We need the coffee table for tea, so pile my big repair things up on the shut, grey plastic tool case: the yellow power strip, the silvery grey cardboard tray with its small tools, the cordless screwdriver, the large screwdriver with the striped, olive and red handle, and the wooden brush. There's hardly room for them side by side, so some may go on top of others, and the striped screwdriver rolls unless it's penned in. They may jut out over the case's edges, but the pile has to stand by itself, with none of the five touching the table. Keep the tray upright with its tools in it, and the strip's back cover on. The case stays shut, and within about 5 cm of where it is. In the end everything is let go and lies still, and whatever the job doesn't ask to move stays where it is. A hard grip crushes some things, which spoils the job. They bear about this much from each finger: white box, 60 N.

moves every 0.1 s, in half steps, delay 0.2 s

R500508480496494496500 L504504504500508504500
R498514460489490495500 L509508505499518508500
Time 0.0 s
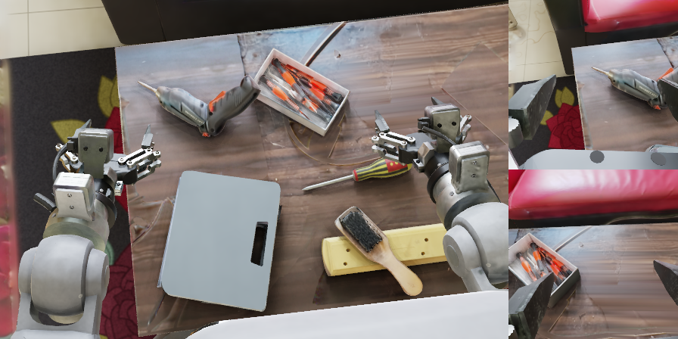C577 R560744334483560578597499522089e604683189 L452742326507559580600500492088e442687176

R499526424481482490488 L515516511497532514500e414492530
R497532400475476486488 L520522516498542520500e394488546
R499540382470470485481e588434498 L522528520498550522494
R496540376470468485488e593430511 L526530520496554524494
R500542371468466481484 L522532520496554526493
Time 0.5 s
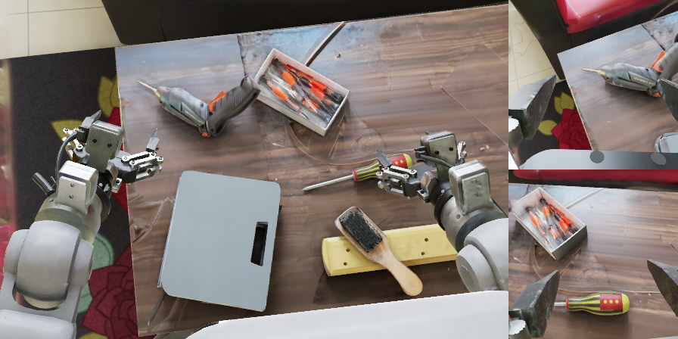C577 R559752315477575562592497538075e615674189 L457746329523562575592513462088e426685184

R496542368466466483489 L524530520498554524500
R495538380470470485485 L524532520496554524495
R499538386472470484490 L522530520496554526500
R498528414481474488490 L522528522498554526495
R501518444487482491494e544464584 L522530522496554524500
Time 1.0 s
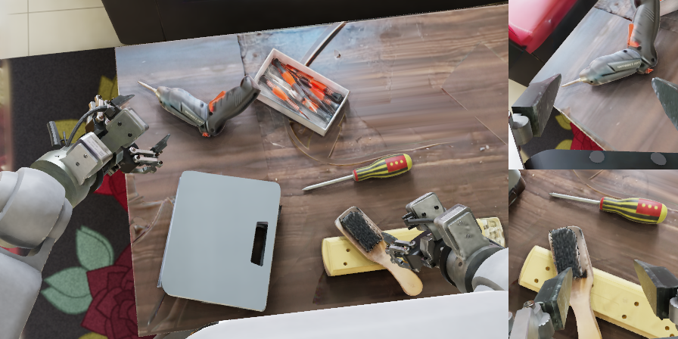C577 R559762284476591533579499561054e636659200 L464754333541571557558528423079e407681205

R497508472494492497500e526478560 L520530522496554524495
R500500496 L518528524498554526500
L520530522498554526495
Re511490531 L526530524496554524500
Re514486539 L522530524496552524495
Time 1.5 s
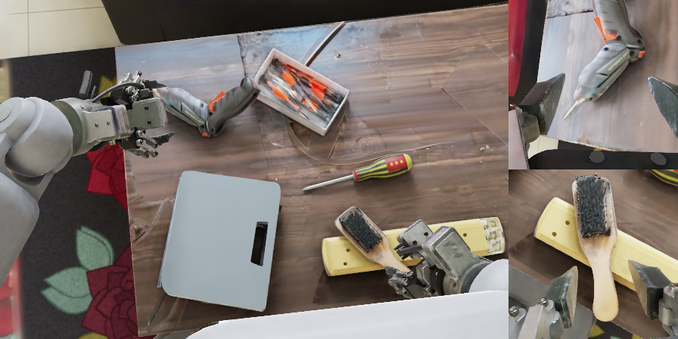C577 R559765277477594526574499567048e644652214 L470760337546582535512534407074e403679227

L522528524496552524500
L520526520496550522500
L518524520498546522500
Re510486537 L509520515499532516500
Re512484543 L509512509499522510500
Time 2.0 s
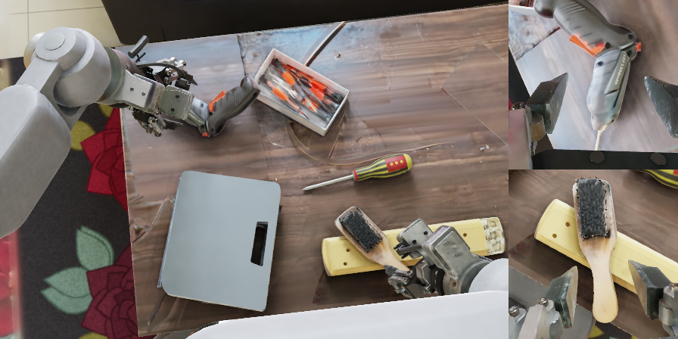C577 R559765277477594526574499568048e646650218 L476768342537592511457528414069e410678251

R504500502 L500508504499510506500
L502502504
hold
hold
hold
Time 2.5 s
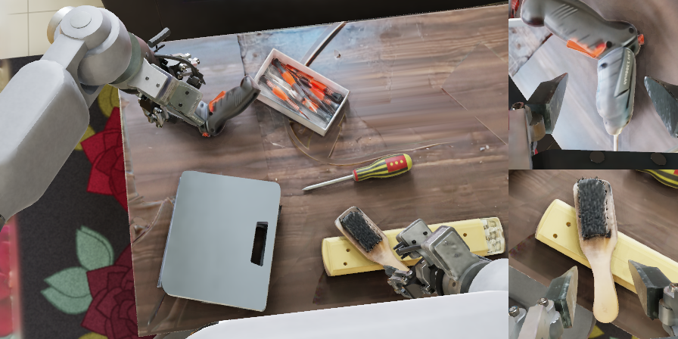C577 R559765277477594526574499568048e647649222 L478770343534594507448525418069e413677258

hold
hold
hold
hold
L500518498
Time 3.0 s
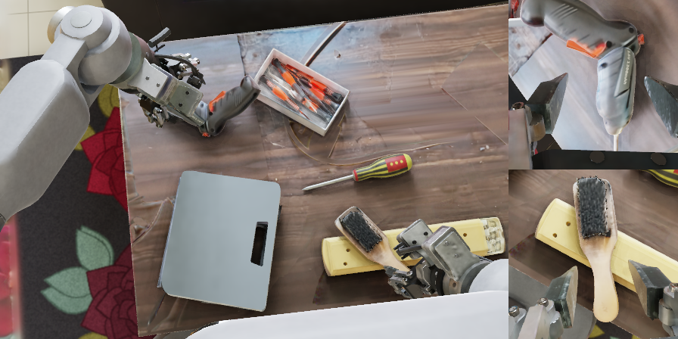C577 R559765277477594526574499567048e647648223 L478770343534594507448525418069e414677258

L498536498
L497556494
L497566492
L497556492
L497542492
L498522496498500500460
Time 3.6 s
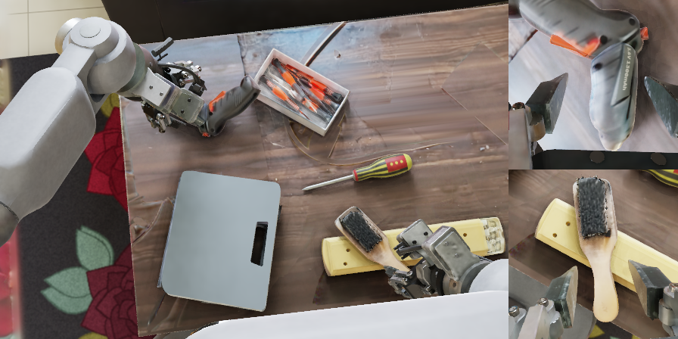C577 R559765277477594526574499567048e647648223 L478781343534594507448525419069e417679259

L500510496498500500460
L500502498500500500460
L500500500500500500460
L500500500500500500460
L500500500500500500460
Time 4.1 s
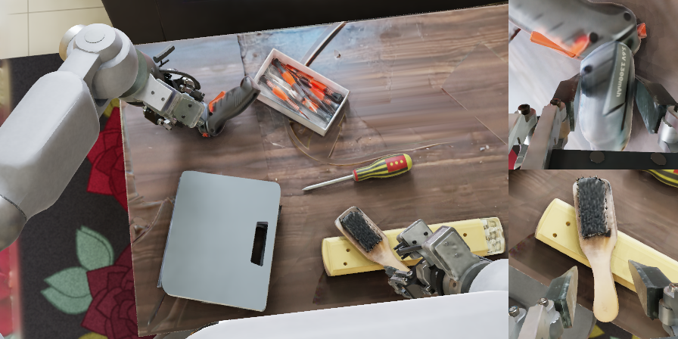C577 R559765277477594526574499567048e647648223 L477784343533594507447524419044e419680259

L500486500
L500472500
L502448502
L505430506
L507430509
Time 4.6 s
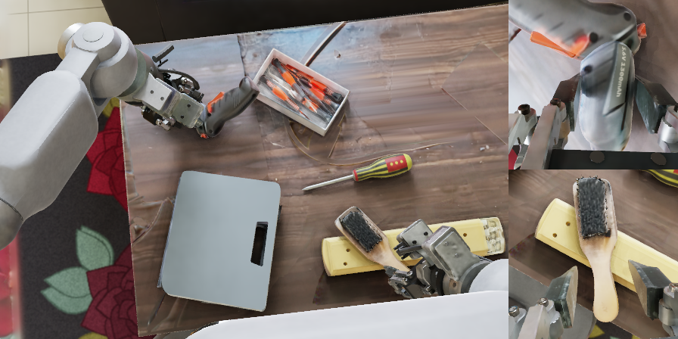C577 R559765277477594526574499567048e647648223 L477780341533594505447523418044e417679259

L507438511
L505464508
L503482508
L502492504
L500494504
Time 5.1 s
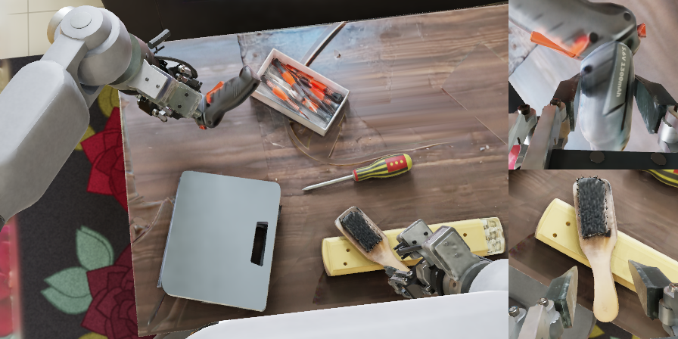C577 R559765277477594526574499567048e647648223 L477770342533594506447524419044e413677258

L501494506
L500494504
L500496504
L500498504
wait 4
R500518498 L504492480498500500490
R500534498502498500500 L508486459494500503490
R500554496 L512478418489502507490
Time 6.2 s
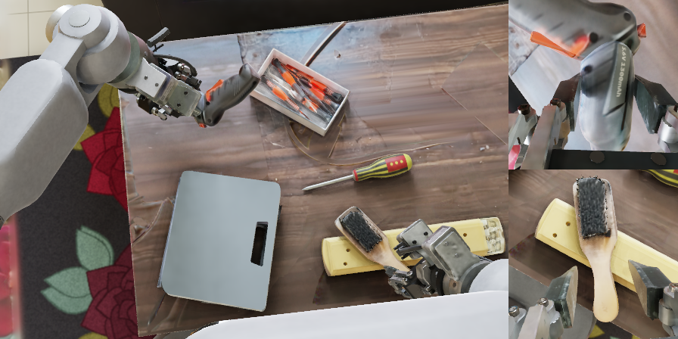C577 R559765277477594527574499568048e647649223 L477768342533594506448524418044e412677257

R499564494e487530509 L518472390485502509490
R500554496e489524515 L526476369483504510490
R502540500 L529484363483504510490e467486471
R498520502500498502460 L527492357481504510490e468482479
R498508500500500502460 L521496355481506512490
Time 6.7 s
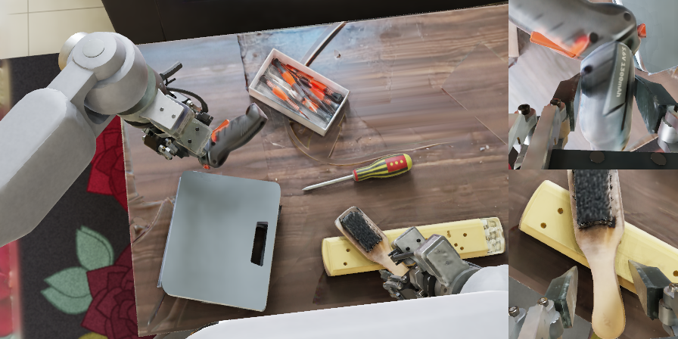C577 R559777277477593527573498568048e644654224 L481763316526596494447509416044e407676250

R500502500500500500462 L523498357481504512490
R502502498500500500476e503496516 L525500355481504512490
R500502498500500500476e504494520 L521500363481504510490e486486501
R502502500500498498476 L520500372483504510490e485482511
L508512413489504509490
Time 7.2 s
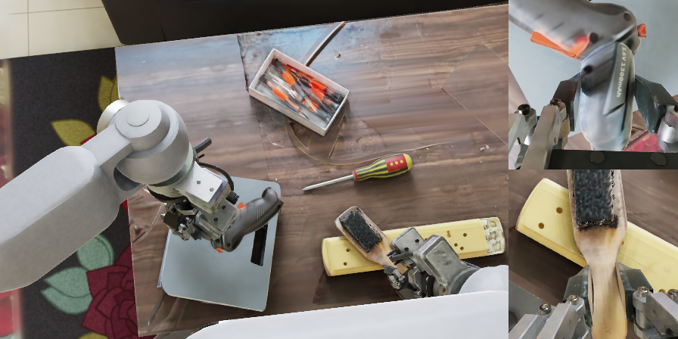C577 R558778276476593527573499568024e644655226 L487762282516596477446490417044e404675245

L509522441492504505490
L503530470
L500532482e500490518
R502482498e510480519 L497522492e494484525
R502462498e516468523 L489514495
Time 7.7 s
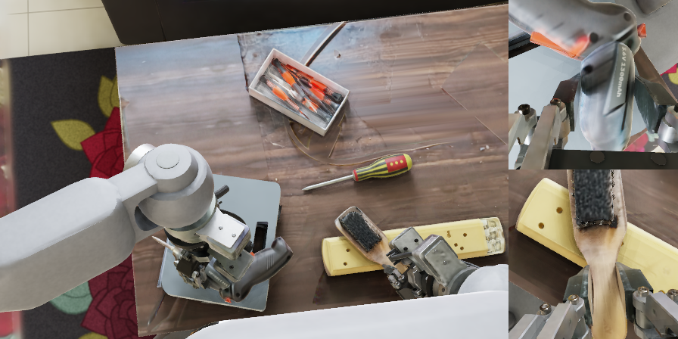C577 R558778277476593527573499569024e645653228 L489767269513595472445484418044e403674247

R496440502 L494508497498500502514
R492432503 L495504492498500502513
R494456503 L497502494498500500512e495490513
R492482503 L497502494e495490513
R496496500 L492504497
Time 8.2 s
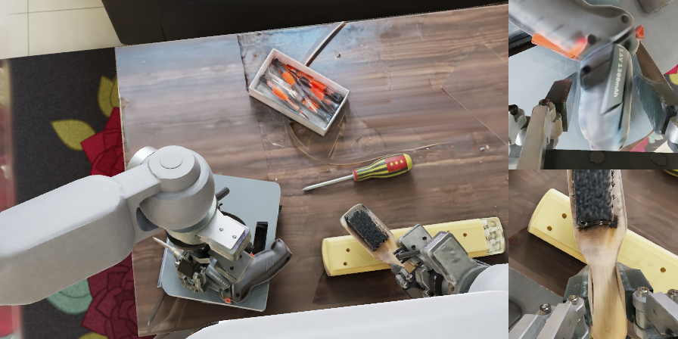C577 R559768276477593527573498569024e648647230 L489768269513595472445483418056e402672249

R496496500 L491504495
R496496500 L495502494
R496496500 L498502496
R496498500
hold
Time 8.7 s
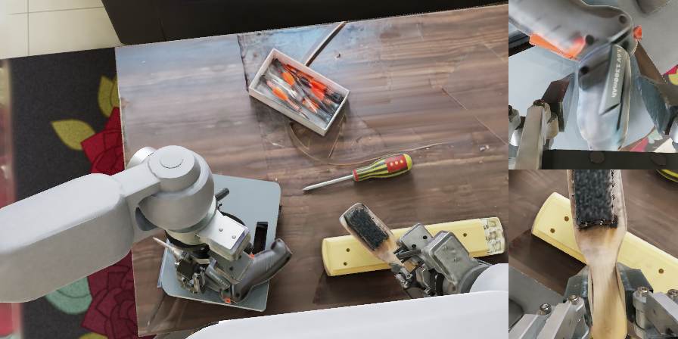C577 R559767276477593527573499569024e648646231 L488769269512595471445482418056e402671251

hold
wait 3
L500480504
L503460506
L507438511
L509428515e487466531
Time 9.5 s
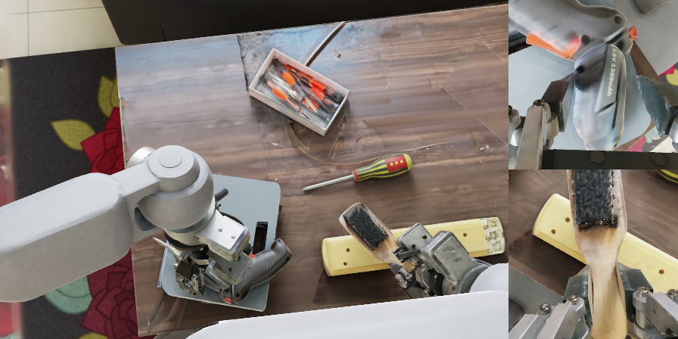C577 R559767276476593527573499569024e648646231 L488765269511595471446482418056e402670252

L520454542504500496500e500472544
Re501494516 L526486566506500495500
R482494504500496500490e498502520 L537510593505498493491
R469486507500488500490 L547516616505498493491
R431472514500480502490 L548520630505496493487e557498571
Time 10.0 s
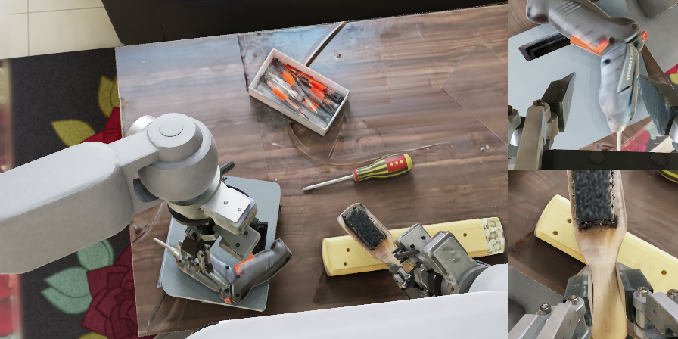C577 R558767276476594526572499569024e647648233 L493757281515595473445485418055e404666261

R407466517500474500490 L548520626505496493492e559492573
R384458523502470502490 L540522629506496495489
R374454524502468504490e451508687 L544522624505496493492
R374460530502460500490e427488726 L546520628505496493489
R366466533502454498490e396478737 L544520626505496493493
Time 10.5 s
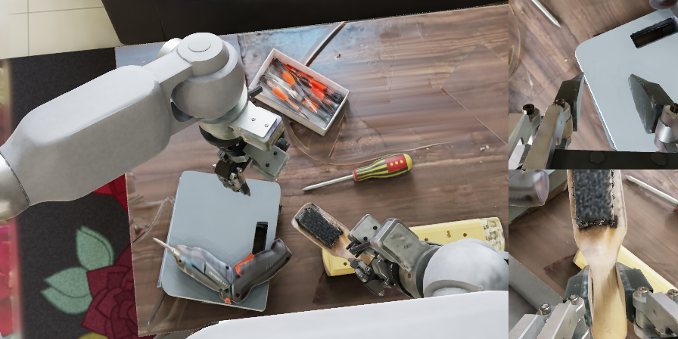C577 R537760279471594520557500582024e638655250 L506762312522595478446493416038e420666276

R359476539506450495490e365470734 L543518620505496493491e584486556
R362486545508450495490e345460711 L537518611504494496494e585480552
R376492546508456497490 L522516584502496498493
R391498540506464497490 L515512557
R420520528504474496490e383466581 L505508528
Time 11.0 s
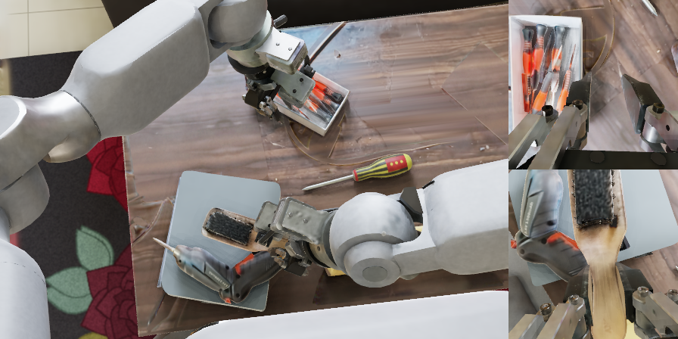C577 R506755282465593509528501596024e617652289 L517765337528594482447499415027e437665287

R444540525504482496490e401472559 L505500510
R482566518502490496490
R501578514
R515564507 Le494490505
R512542501e465486517 Le495488507
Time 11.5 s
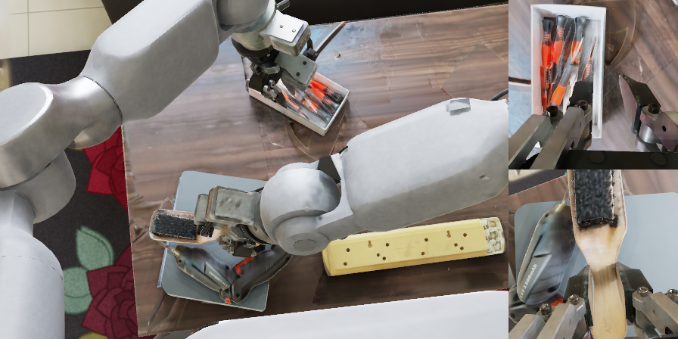C577 R489764287465593504510499599024e592648305 L518767342528594482448499415024e443664290

R508524501e460470526
R513516509
R513510509504500498514
R509506509502502498513e493488507
R509504507502502498511e493488507
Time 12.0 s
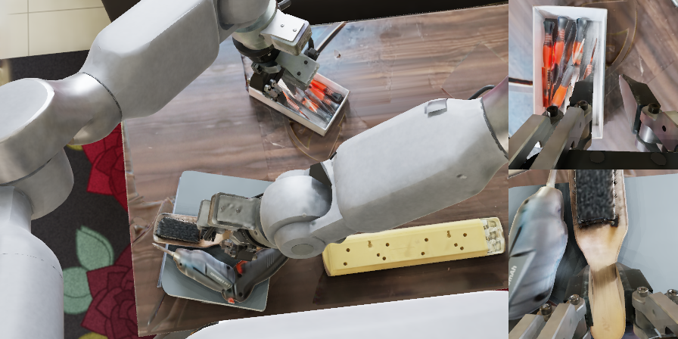C577 R489770286465594504510499599024e587647307 L518767343528594482448499415024e443663290

R507502511
R509504507
R507502505
R507502505
R502502504
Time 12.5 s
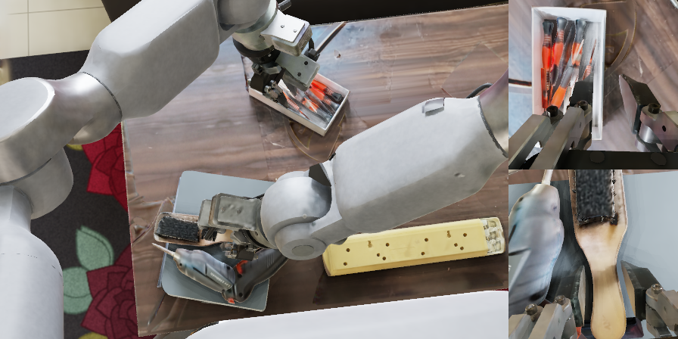C577 R490770287466594505511499599035e586646308 L518767342528594482448499415024e443663290

R502502502
hold
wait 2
R500478500
R500458500
R504436500e504442520
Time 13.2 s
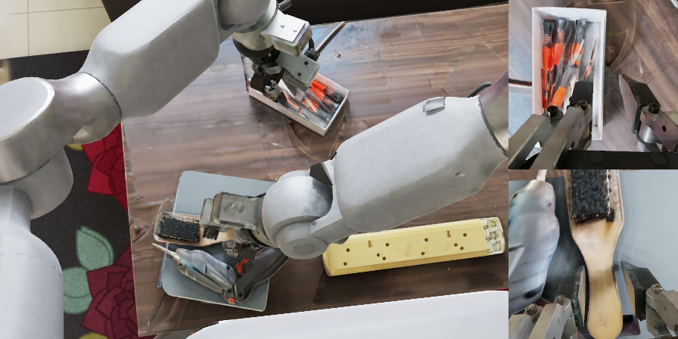C577 R491769287466594505511499599035e587644309 L518767342528594482448499415024e443663290

R510426499500498502500e504424522
R546446500500492500512
R578474497500490500512
R616496495500492498523
R632500490500492498517e584438478
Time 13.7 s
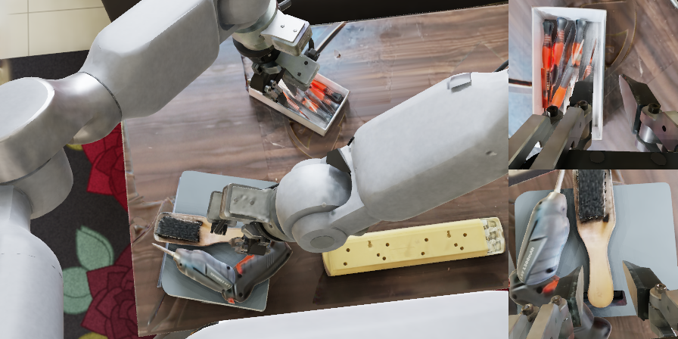C577 R496757287465594504508499600041e591632311 L518767342528594482448499415024e443663290

R642510489498490498521e586442470
R640518491498490498513
R640530493500492498513
R638536491500492498508
R640542493500492496510
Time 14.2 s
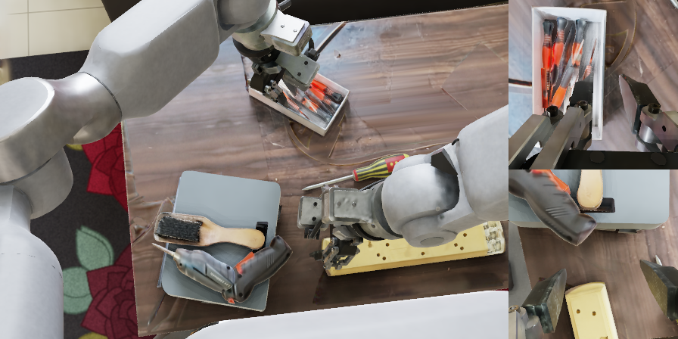C577 R530760286464593501497498600071e612620303 L518767342528594482448499415024e443663290

R638542497500492496507e569492447
R630540496500494496509e565498446
R622538497500496498506
R590528494498496498506
R568522500
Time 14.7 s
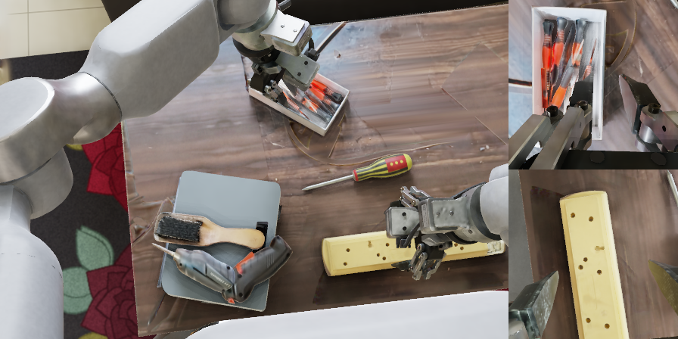C577 R561769284464593497489498599084e626616293 L518767342528594482448499415024e443663290

R530510501
R514504499
hold
hold
R498518498500498500500
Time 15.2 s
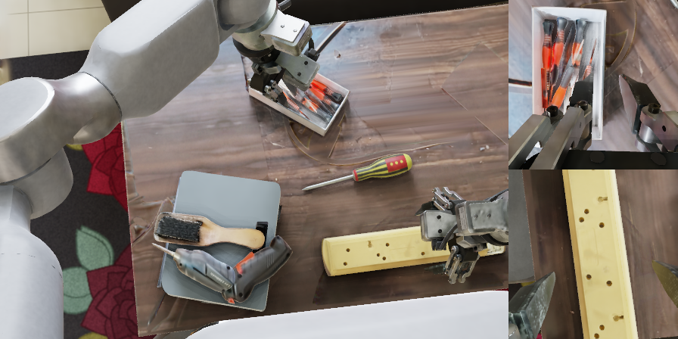C577 R569772284466594497489499599087e628618291 L518767342528594482448499415024e443663290

R498536498
R498554498
R498562496
R500552496
R500540496
R498520498500498500460
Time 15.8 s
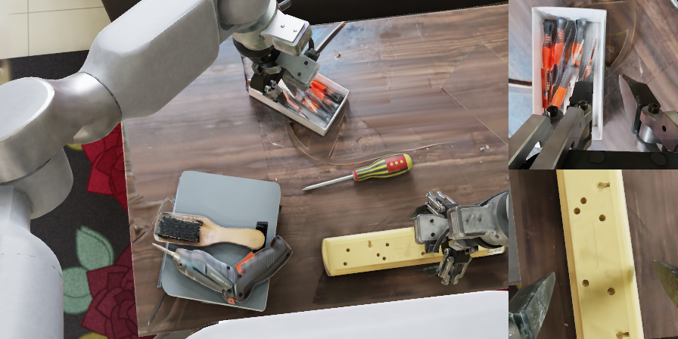C577 R569783284465594497488499599087e625625293 L518767342528594482448499415024e443663290

R498508498500498500460
R498502500500500500460e505504493
R498500500500500500460e507504493
R498500500500500500460
R498502500500500500460
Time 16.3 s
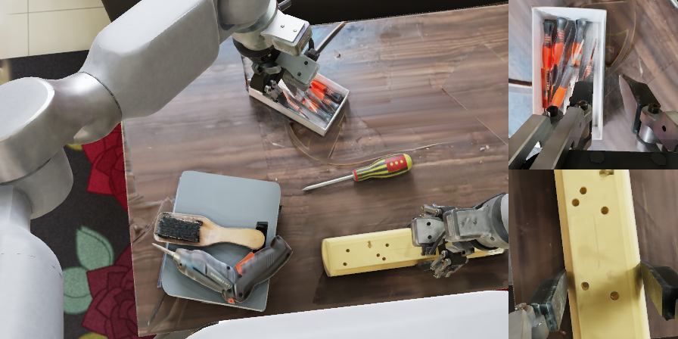C577 R569785284466594496487499599064e624628294 L518767342528594482448499415024e443663290

R498488500
R500474500
R498450500
R498434500
R494436501
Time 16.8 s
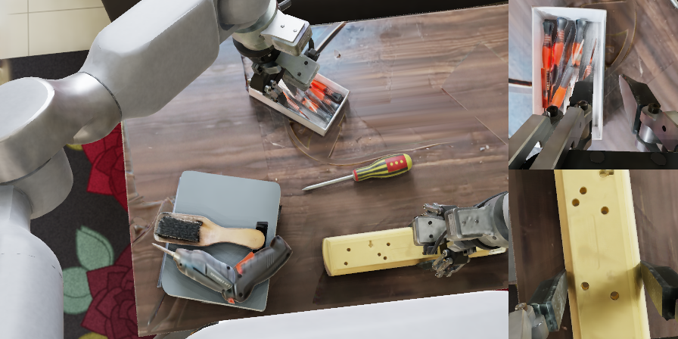C577 R569781283466594496487499599064e626624292 L518767342528594482448499415024e443663290

R494444501
R496468500e522478478
R496486500e515494485
R496496502
R496498498
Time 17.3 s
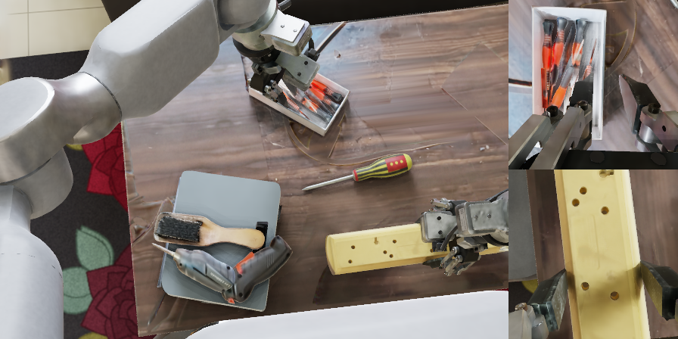C577 R569771284466594497488499599064e631616288 L518767342528594482448499415024e443663290

hold
hold
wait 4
R488484503
R476468506500504500490
R445444517500508502490
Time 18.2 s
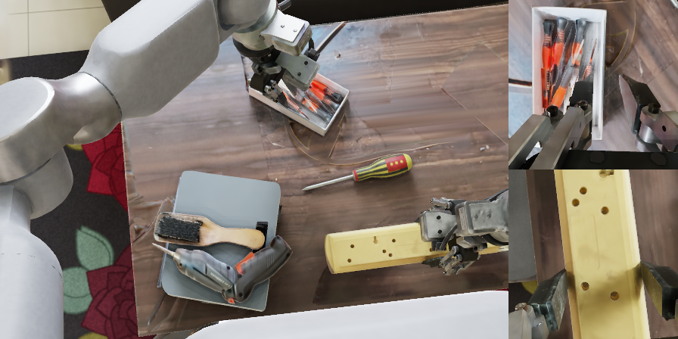C577 R568770283466594496487499599064e632615288 L518767342528594482448499415024e443663290

R424430521500510502490
R393440532502510502490
R375460536502512502490
R365480535502512504490e454546544
R364492529500512504490e446560545
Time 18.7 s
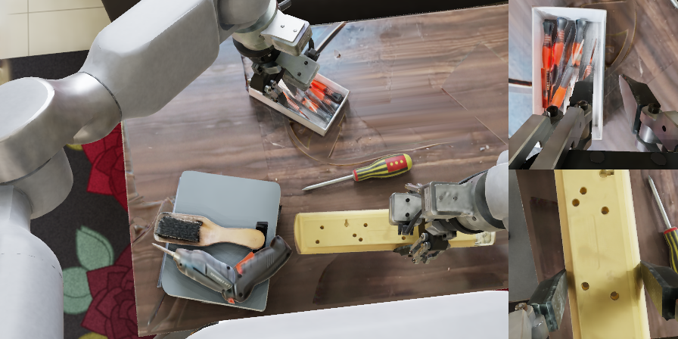C577 R550757289467594500499499600064e628614291 L518767342528594482448499415024e443663290

R364498529500514502490
R365500535502512502490
R364504533502512502490
R367508535500514502490
R376520532500512502490
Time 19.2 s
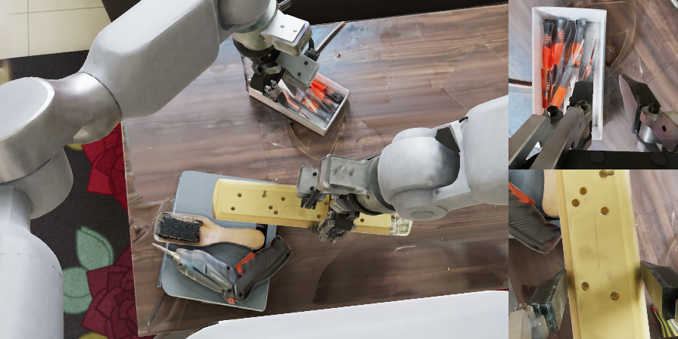C577 R518757297467594505512499599064e611626303 L518767342528594482448499415024e443663290

R388532531502512502490e395542536
R427546519502508502490e412530526
R459554514
R493550507
R498534502
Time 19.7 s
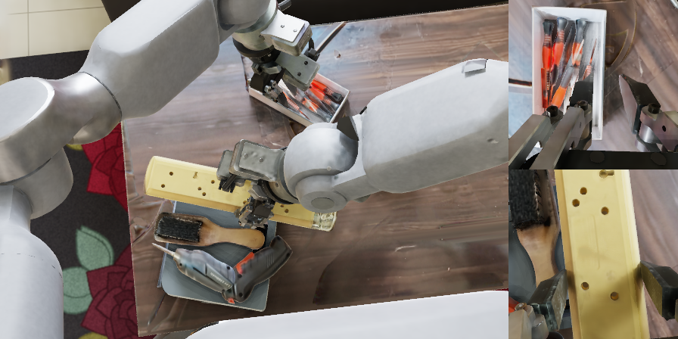C577 R496765303466594508520499598064e592636310 L518767342528594482448499415024e443663290

R498520502e475496508
R498512502e475490510
R499504506502500498514
R501502508500500500514
R501500506500500500513
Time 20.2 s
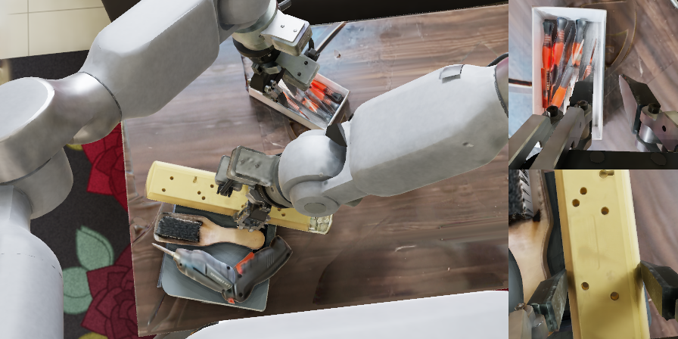C577 R496770302466594508521499598064e587638311 L518767342528594482448499415024e443663290

R501502508502502500505
R503502506
hold
hold
hold
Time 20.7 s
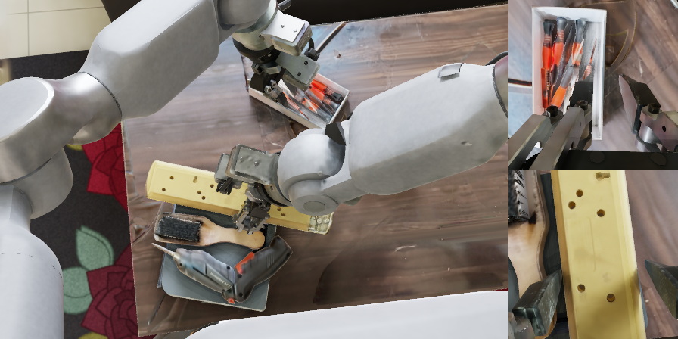C577 R496770303466594508521499598076e588636311 L518767342528594482448499415024e444663290

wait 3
R500478500 L500520500
R500458502 L500540500502502500500
R504434504500496500500 L500562496
R511424505 L499572494
R542450514502490498500e523428506 L497560494
R572478519501484494500e524428504 L496546496
R613500532501480490490 L498524498498500500476
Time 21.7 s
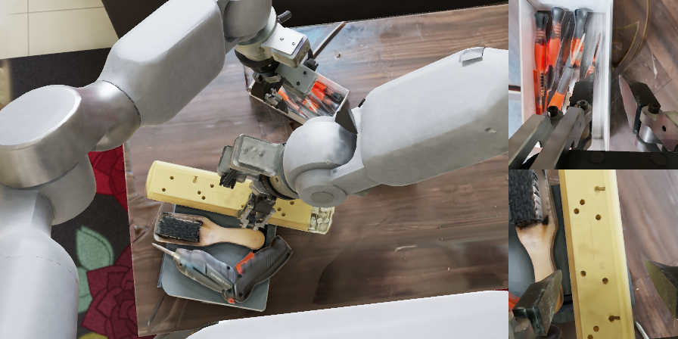C577 R499758303466594506518500598076e593627311 L519779342528594482447500415024e450666289

R630504534501476490490 L500510498498500500476
R640508537503476488488 L500502498500500500484
R638510539503478488493
R634522538501478488494
R634534538501478488500
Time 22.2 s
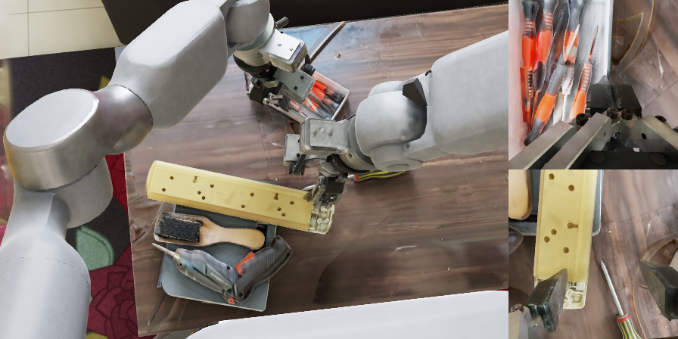C577 R529759309473596500495498600064e601614309 L518782343528594482447500415002e453667289

R626542536501480490500e533504485
R618544533501482490500e531516485
R584536522501488492500
R557526513501492494500
R527512506 L500488498
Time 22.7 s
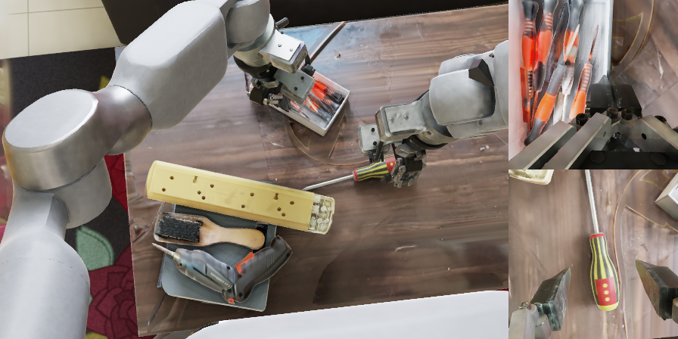C577 R557768317482598497477499597061e607612307 L518782343528594482447500415003e452667289

R510506501 L500474500
R500500500 L500450502
L503430508
L505430510
L507440507
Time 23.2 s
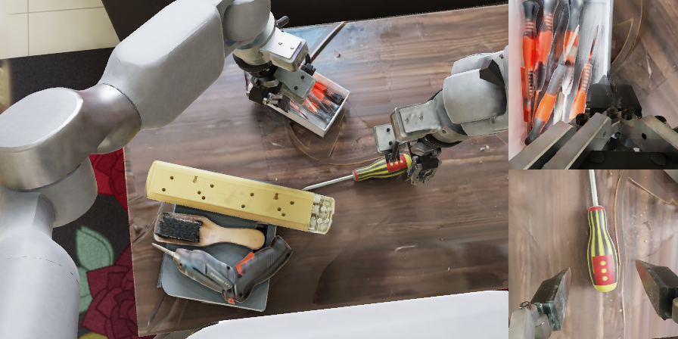C577 R560770317483598497476499597061e608612306 L518775341528594482447499415003e448666289

L505464506
L503484506
L498494504
L498494504
L498494504
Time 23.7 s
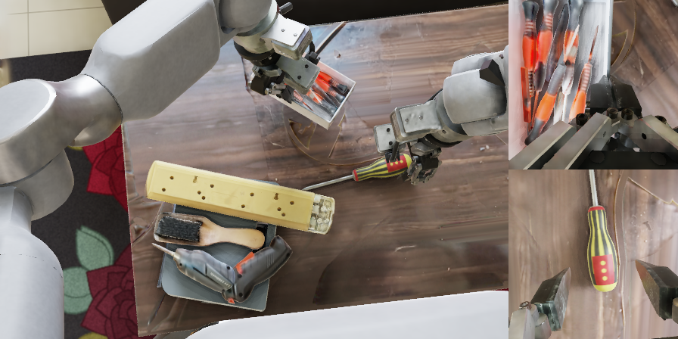C577 R560770318483598497476499597061e608612306 L519768342528594482447500415003e443663290

L498494504
L498496504
L498498504
hold
hold
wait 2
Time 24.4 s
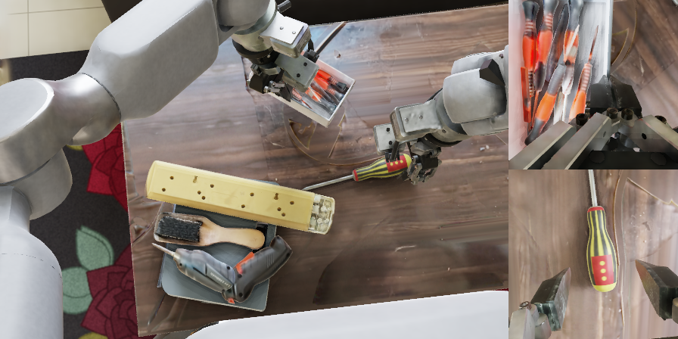C577 R560770318483598497476499597061e607614307 L518767342528594482447500415003e440663289

R500518500 L492492481500496500498
R498536498 L483484463500492500498
R500556498 L467474431500488500498
R500564498 L463464405500486498498
R502554498 L459456385500486496498
R500540498 L460454377500484496498
R498520500500502500460e502522496 L458462373500484498498
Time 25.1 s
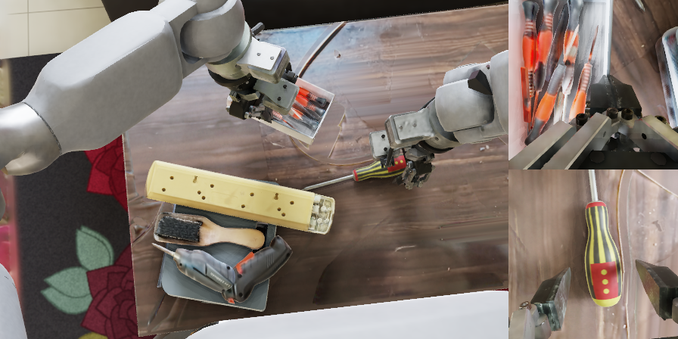C577 R560781317483598497475499597061e605621308 L507760327529595486459499409003e421663279

R498508502500502500460e506512495 L456470372500482498498
R500504502500500500460 L459480379500484496498
R504504502500500500468 L459486387500486496498
R504502502500500500468 L474502418500490498498
R504502502500500500468 L487520445500494500498
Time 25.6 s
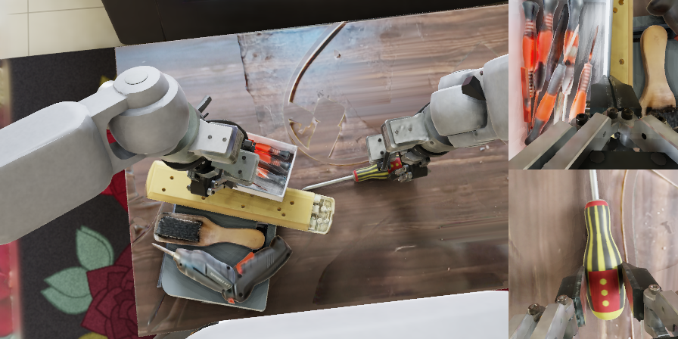C577 R559783317482598496476499597033e604625307 L494754299532594492476500403003e399661259

R504502502 L498526474e499516472
R504502502 L497530486e504518482
R502502502 L500520496
R502502502 L502514498
R504480502 L500506500500500500516
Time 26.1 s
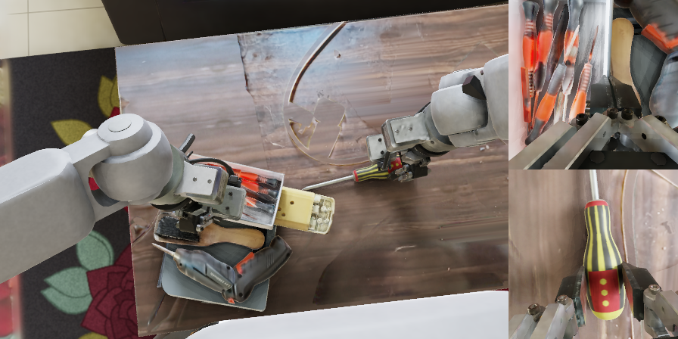C577 R559783317482598496476499597033e605623307 L492759292532594493478500402003e394662250

R504460502 L502504498500500500516
R500438500 L502502498500500500514
R496428500 L502502498500500500505
R496452500
R498482502e513488493 L502504498
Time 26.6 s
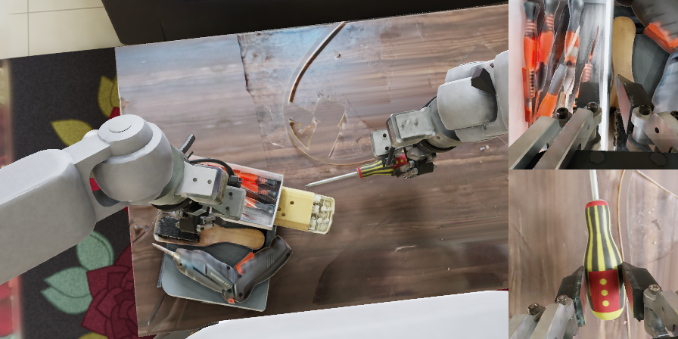C577 R560774317483598496476499597033e607618307 L492760292532594493478500402017e395663250

R502498496e510502495 L500504498
R498498496
R498498496
R498498496
hold
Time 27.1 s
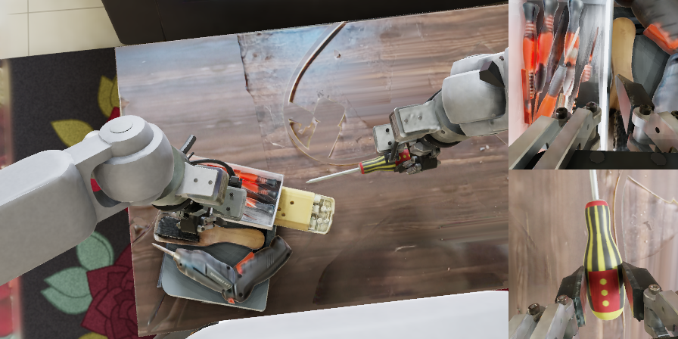C577 R560771317483598497476499597033e610615305 L492760292532594493478500402017e395663250

hold
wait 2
R496478500 L500478500
R494456501 L500458500
R484420499500504502490 L494432505
R478394496500506502490 L487420507500498500500
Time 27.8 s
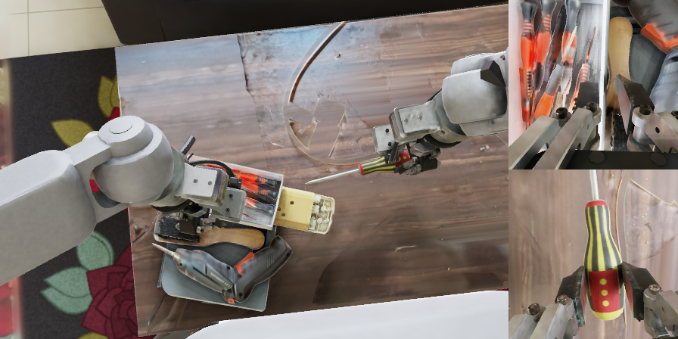C577 R559767317483598496476499597033e611611304 L492757291532594492478499402017e393661249

R451404491503510506490e537450470 L451440517502492502500
R430426486503514508490e528478477 L422464523502488502500
R397460471499520512490 L388478529500484504500
R372480468499522512490 L378478531501484506500
R363494457499522512490 L371480534503482508500e464452441
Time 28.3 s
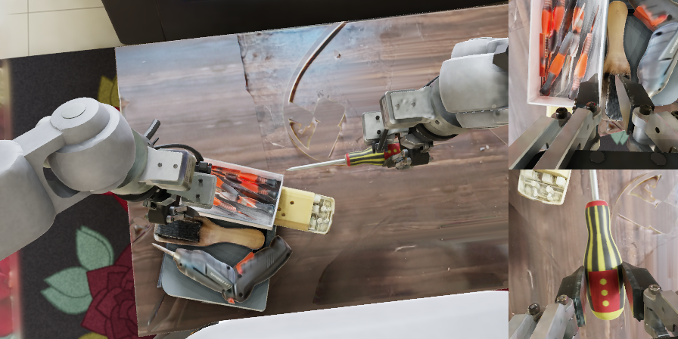C577 R549749315479598499486498599033e616603300 L480745294531595494484499401017e387653244

R359496453499524514490 L373480534503482506500e471456442
R359496453497524514490 L378484527501482506500
R359496453497524514490e435562534 L384484527501482506500
R374498460499520512490e427550535 L415488520500488504500
R394502462499516510490 L439490516500490504500
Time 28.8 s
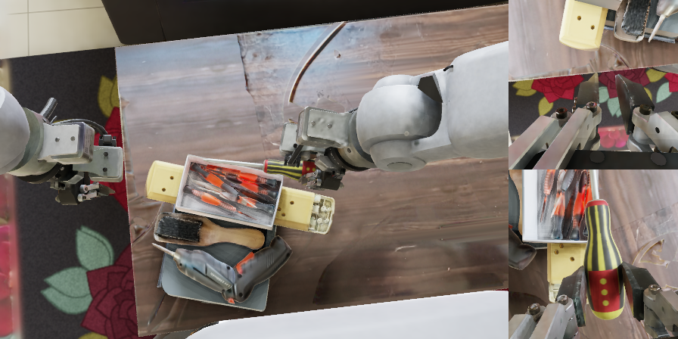C577 R513747307469595507514498599033e608617306 L446741302527596500500500400017e378640231

R433530476499510506490 L473492509
R464554485e449536515 L490494505
R490554497e457518512 L500496502
R500540498 L500496502
R502524500 L502496502
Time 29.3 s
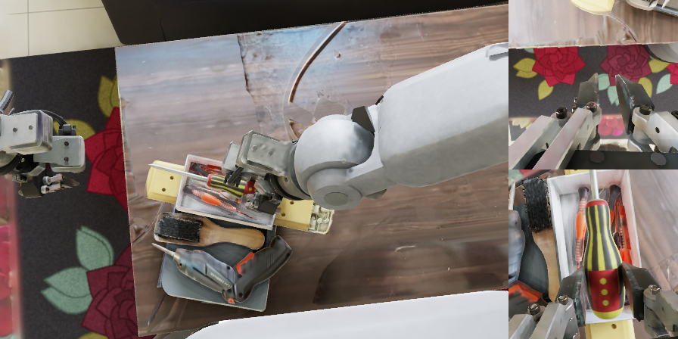C577 R498753302465593509522499598033e595626311 L438740303525597501505500400017e377637228

R500516498 L500496502
R498508500500500500514e484492505
R500504500500500500512e486490505
R500502502502500500511
hold
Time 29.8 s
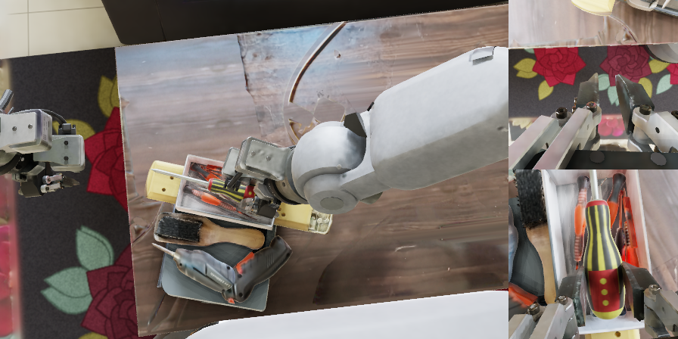C577 R498757301465593508522499598037e592627312 L438740304525597501505500400017e377637228

hold
R500502496
hold
hold
hold
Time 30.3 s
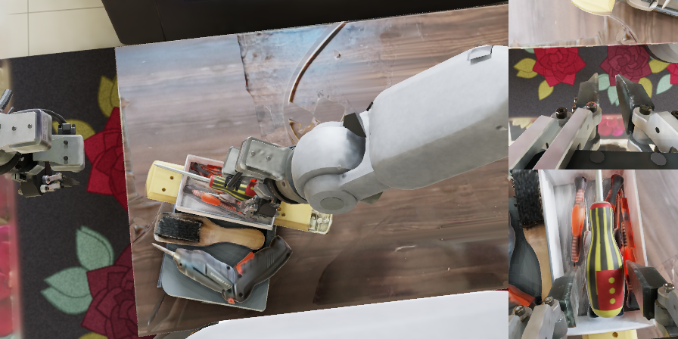C577 R498757302465593509522499597044e592625312 L438739304525597501505500400017e377637228

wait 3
R500480502
R500460504
R505436510
R511426511
R541444510e537434490
R569466508e550440481
R607486510500504498500
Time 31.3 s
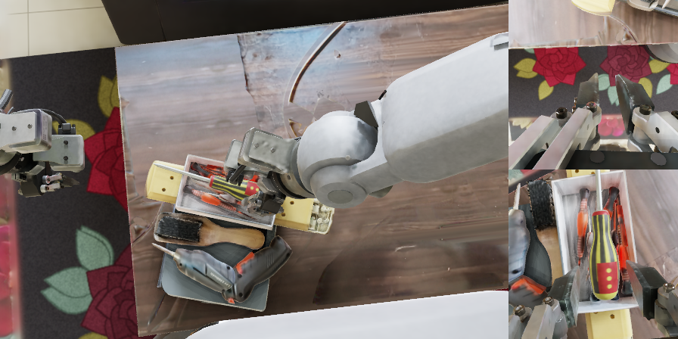C577 R501744302464593509522499598044e599617310 L438739304525597501505500400017e377636228

R624490513
R634492518500506496500
R634492516500506496500
R622492515
R616492515500506498500e587474420
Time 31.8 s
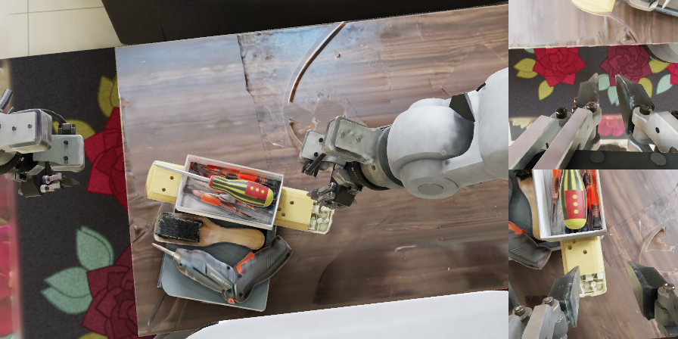C577 R530742304466594509523499597044e617606300 L438739304525597501505500400017e377636228

R586494514502506498500e566484436
R561494510
R529496505
R511498505
R500498504
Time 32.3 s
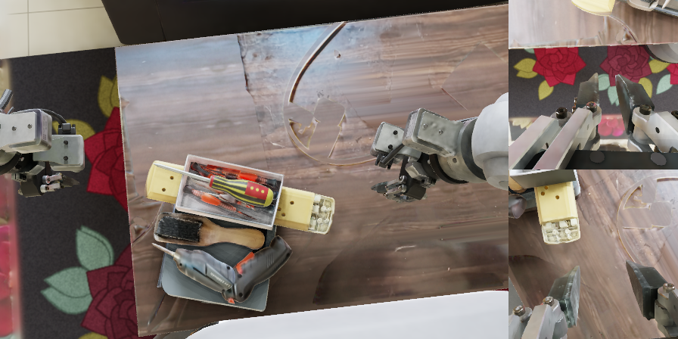C577 R549741305467594510526499597044e631601287 L438739304525597501505500400017e377636228

R502498504
R502498504
hold
hold
hold
hold
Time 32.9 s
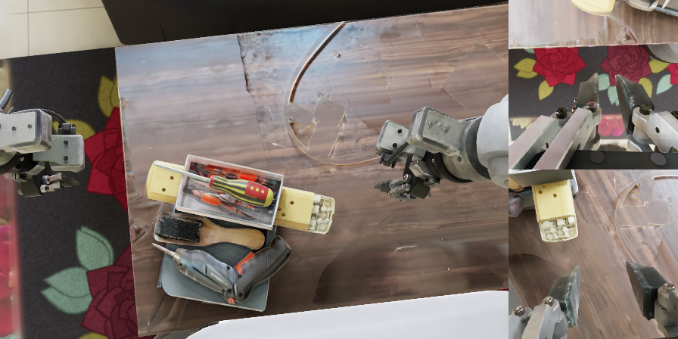C577 R549741306467594510526499597044e632600286 L438739304525597501505500400017e377636228

hold
hold
hold
hold
hold
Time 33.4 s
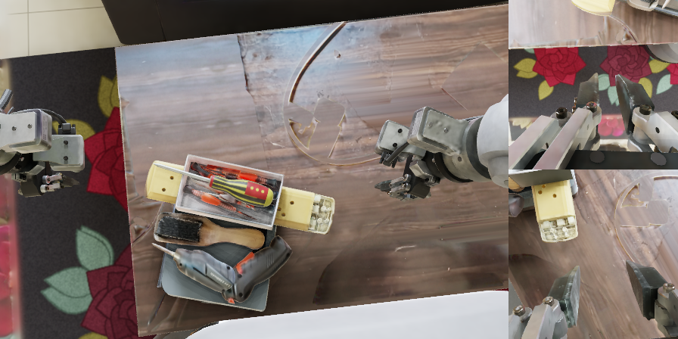C577 R549741306467594510526499597044e632600286 L438739304525597501505500400017e377636228

hold
hold
hold
hold
hold
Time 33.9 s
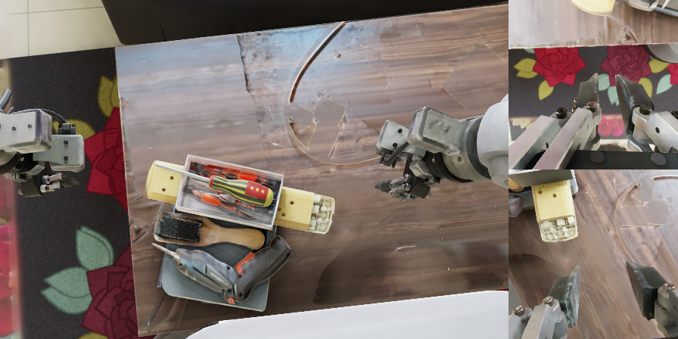C577 R549741306467594510526499597044e632600286 L438739304525597501505500400017e377636228

done
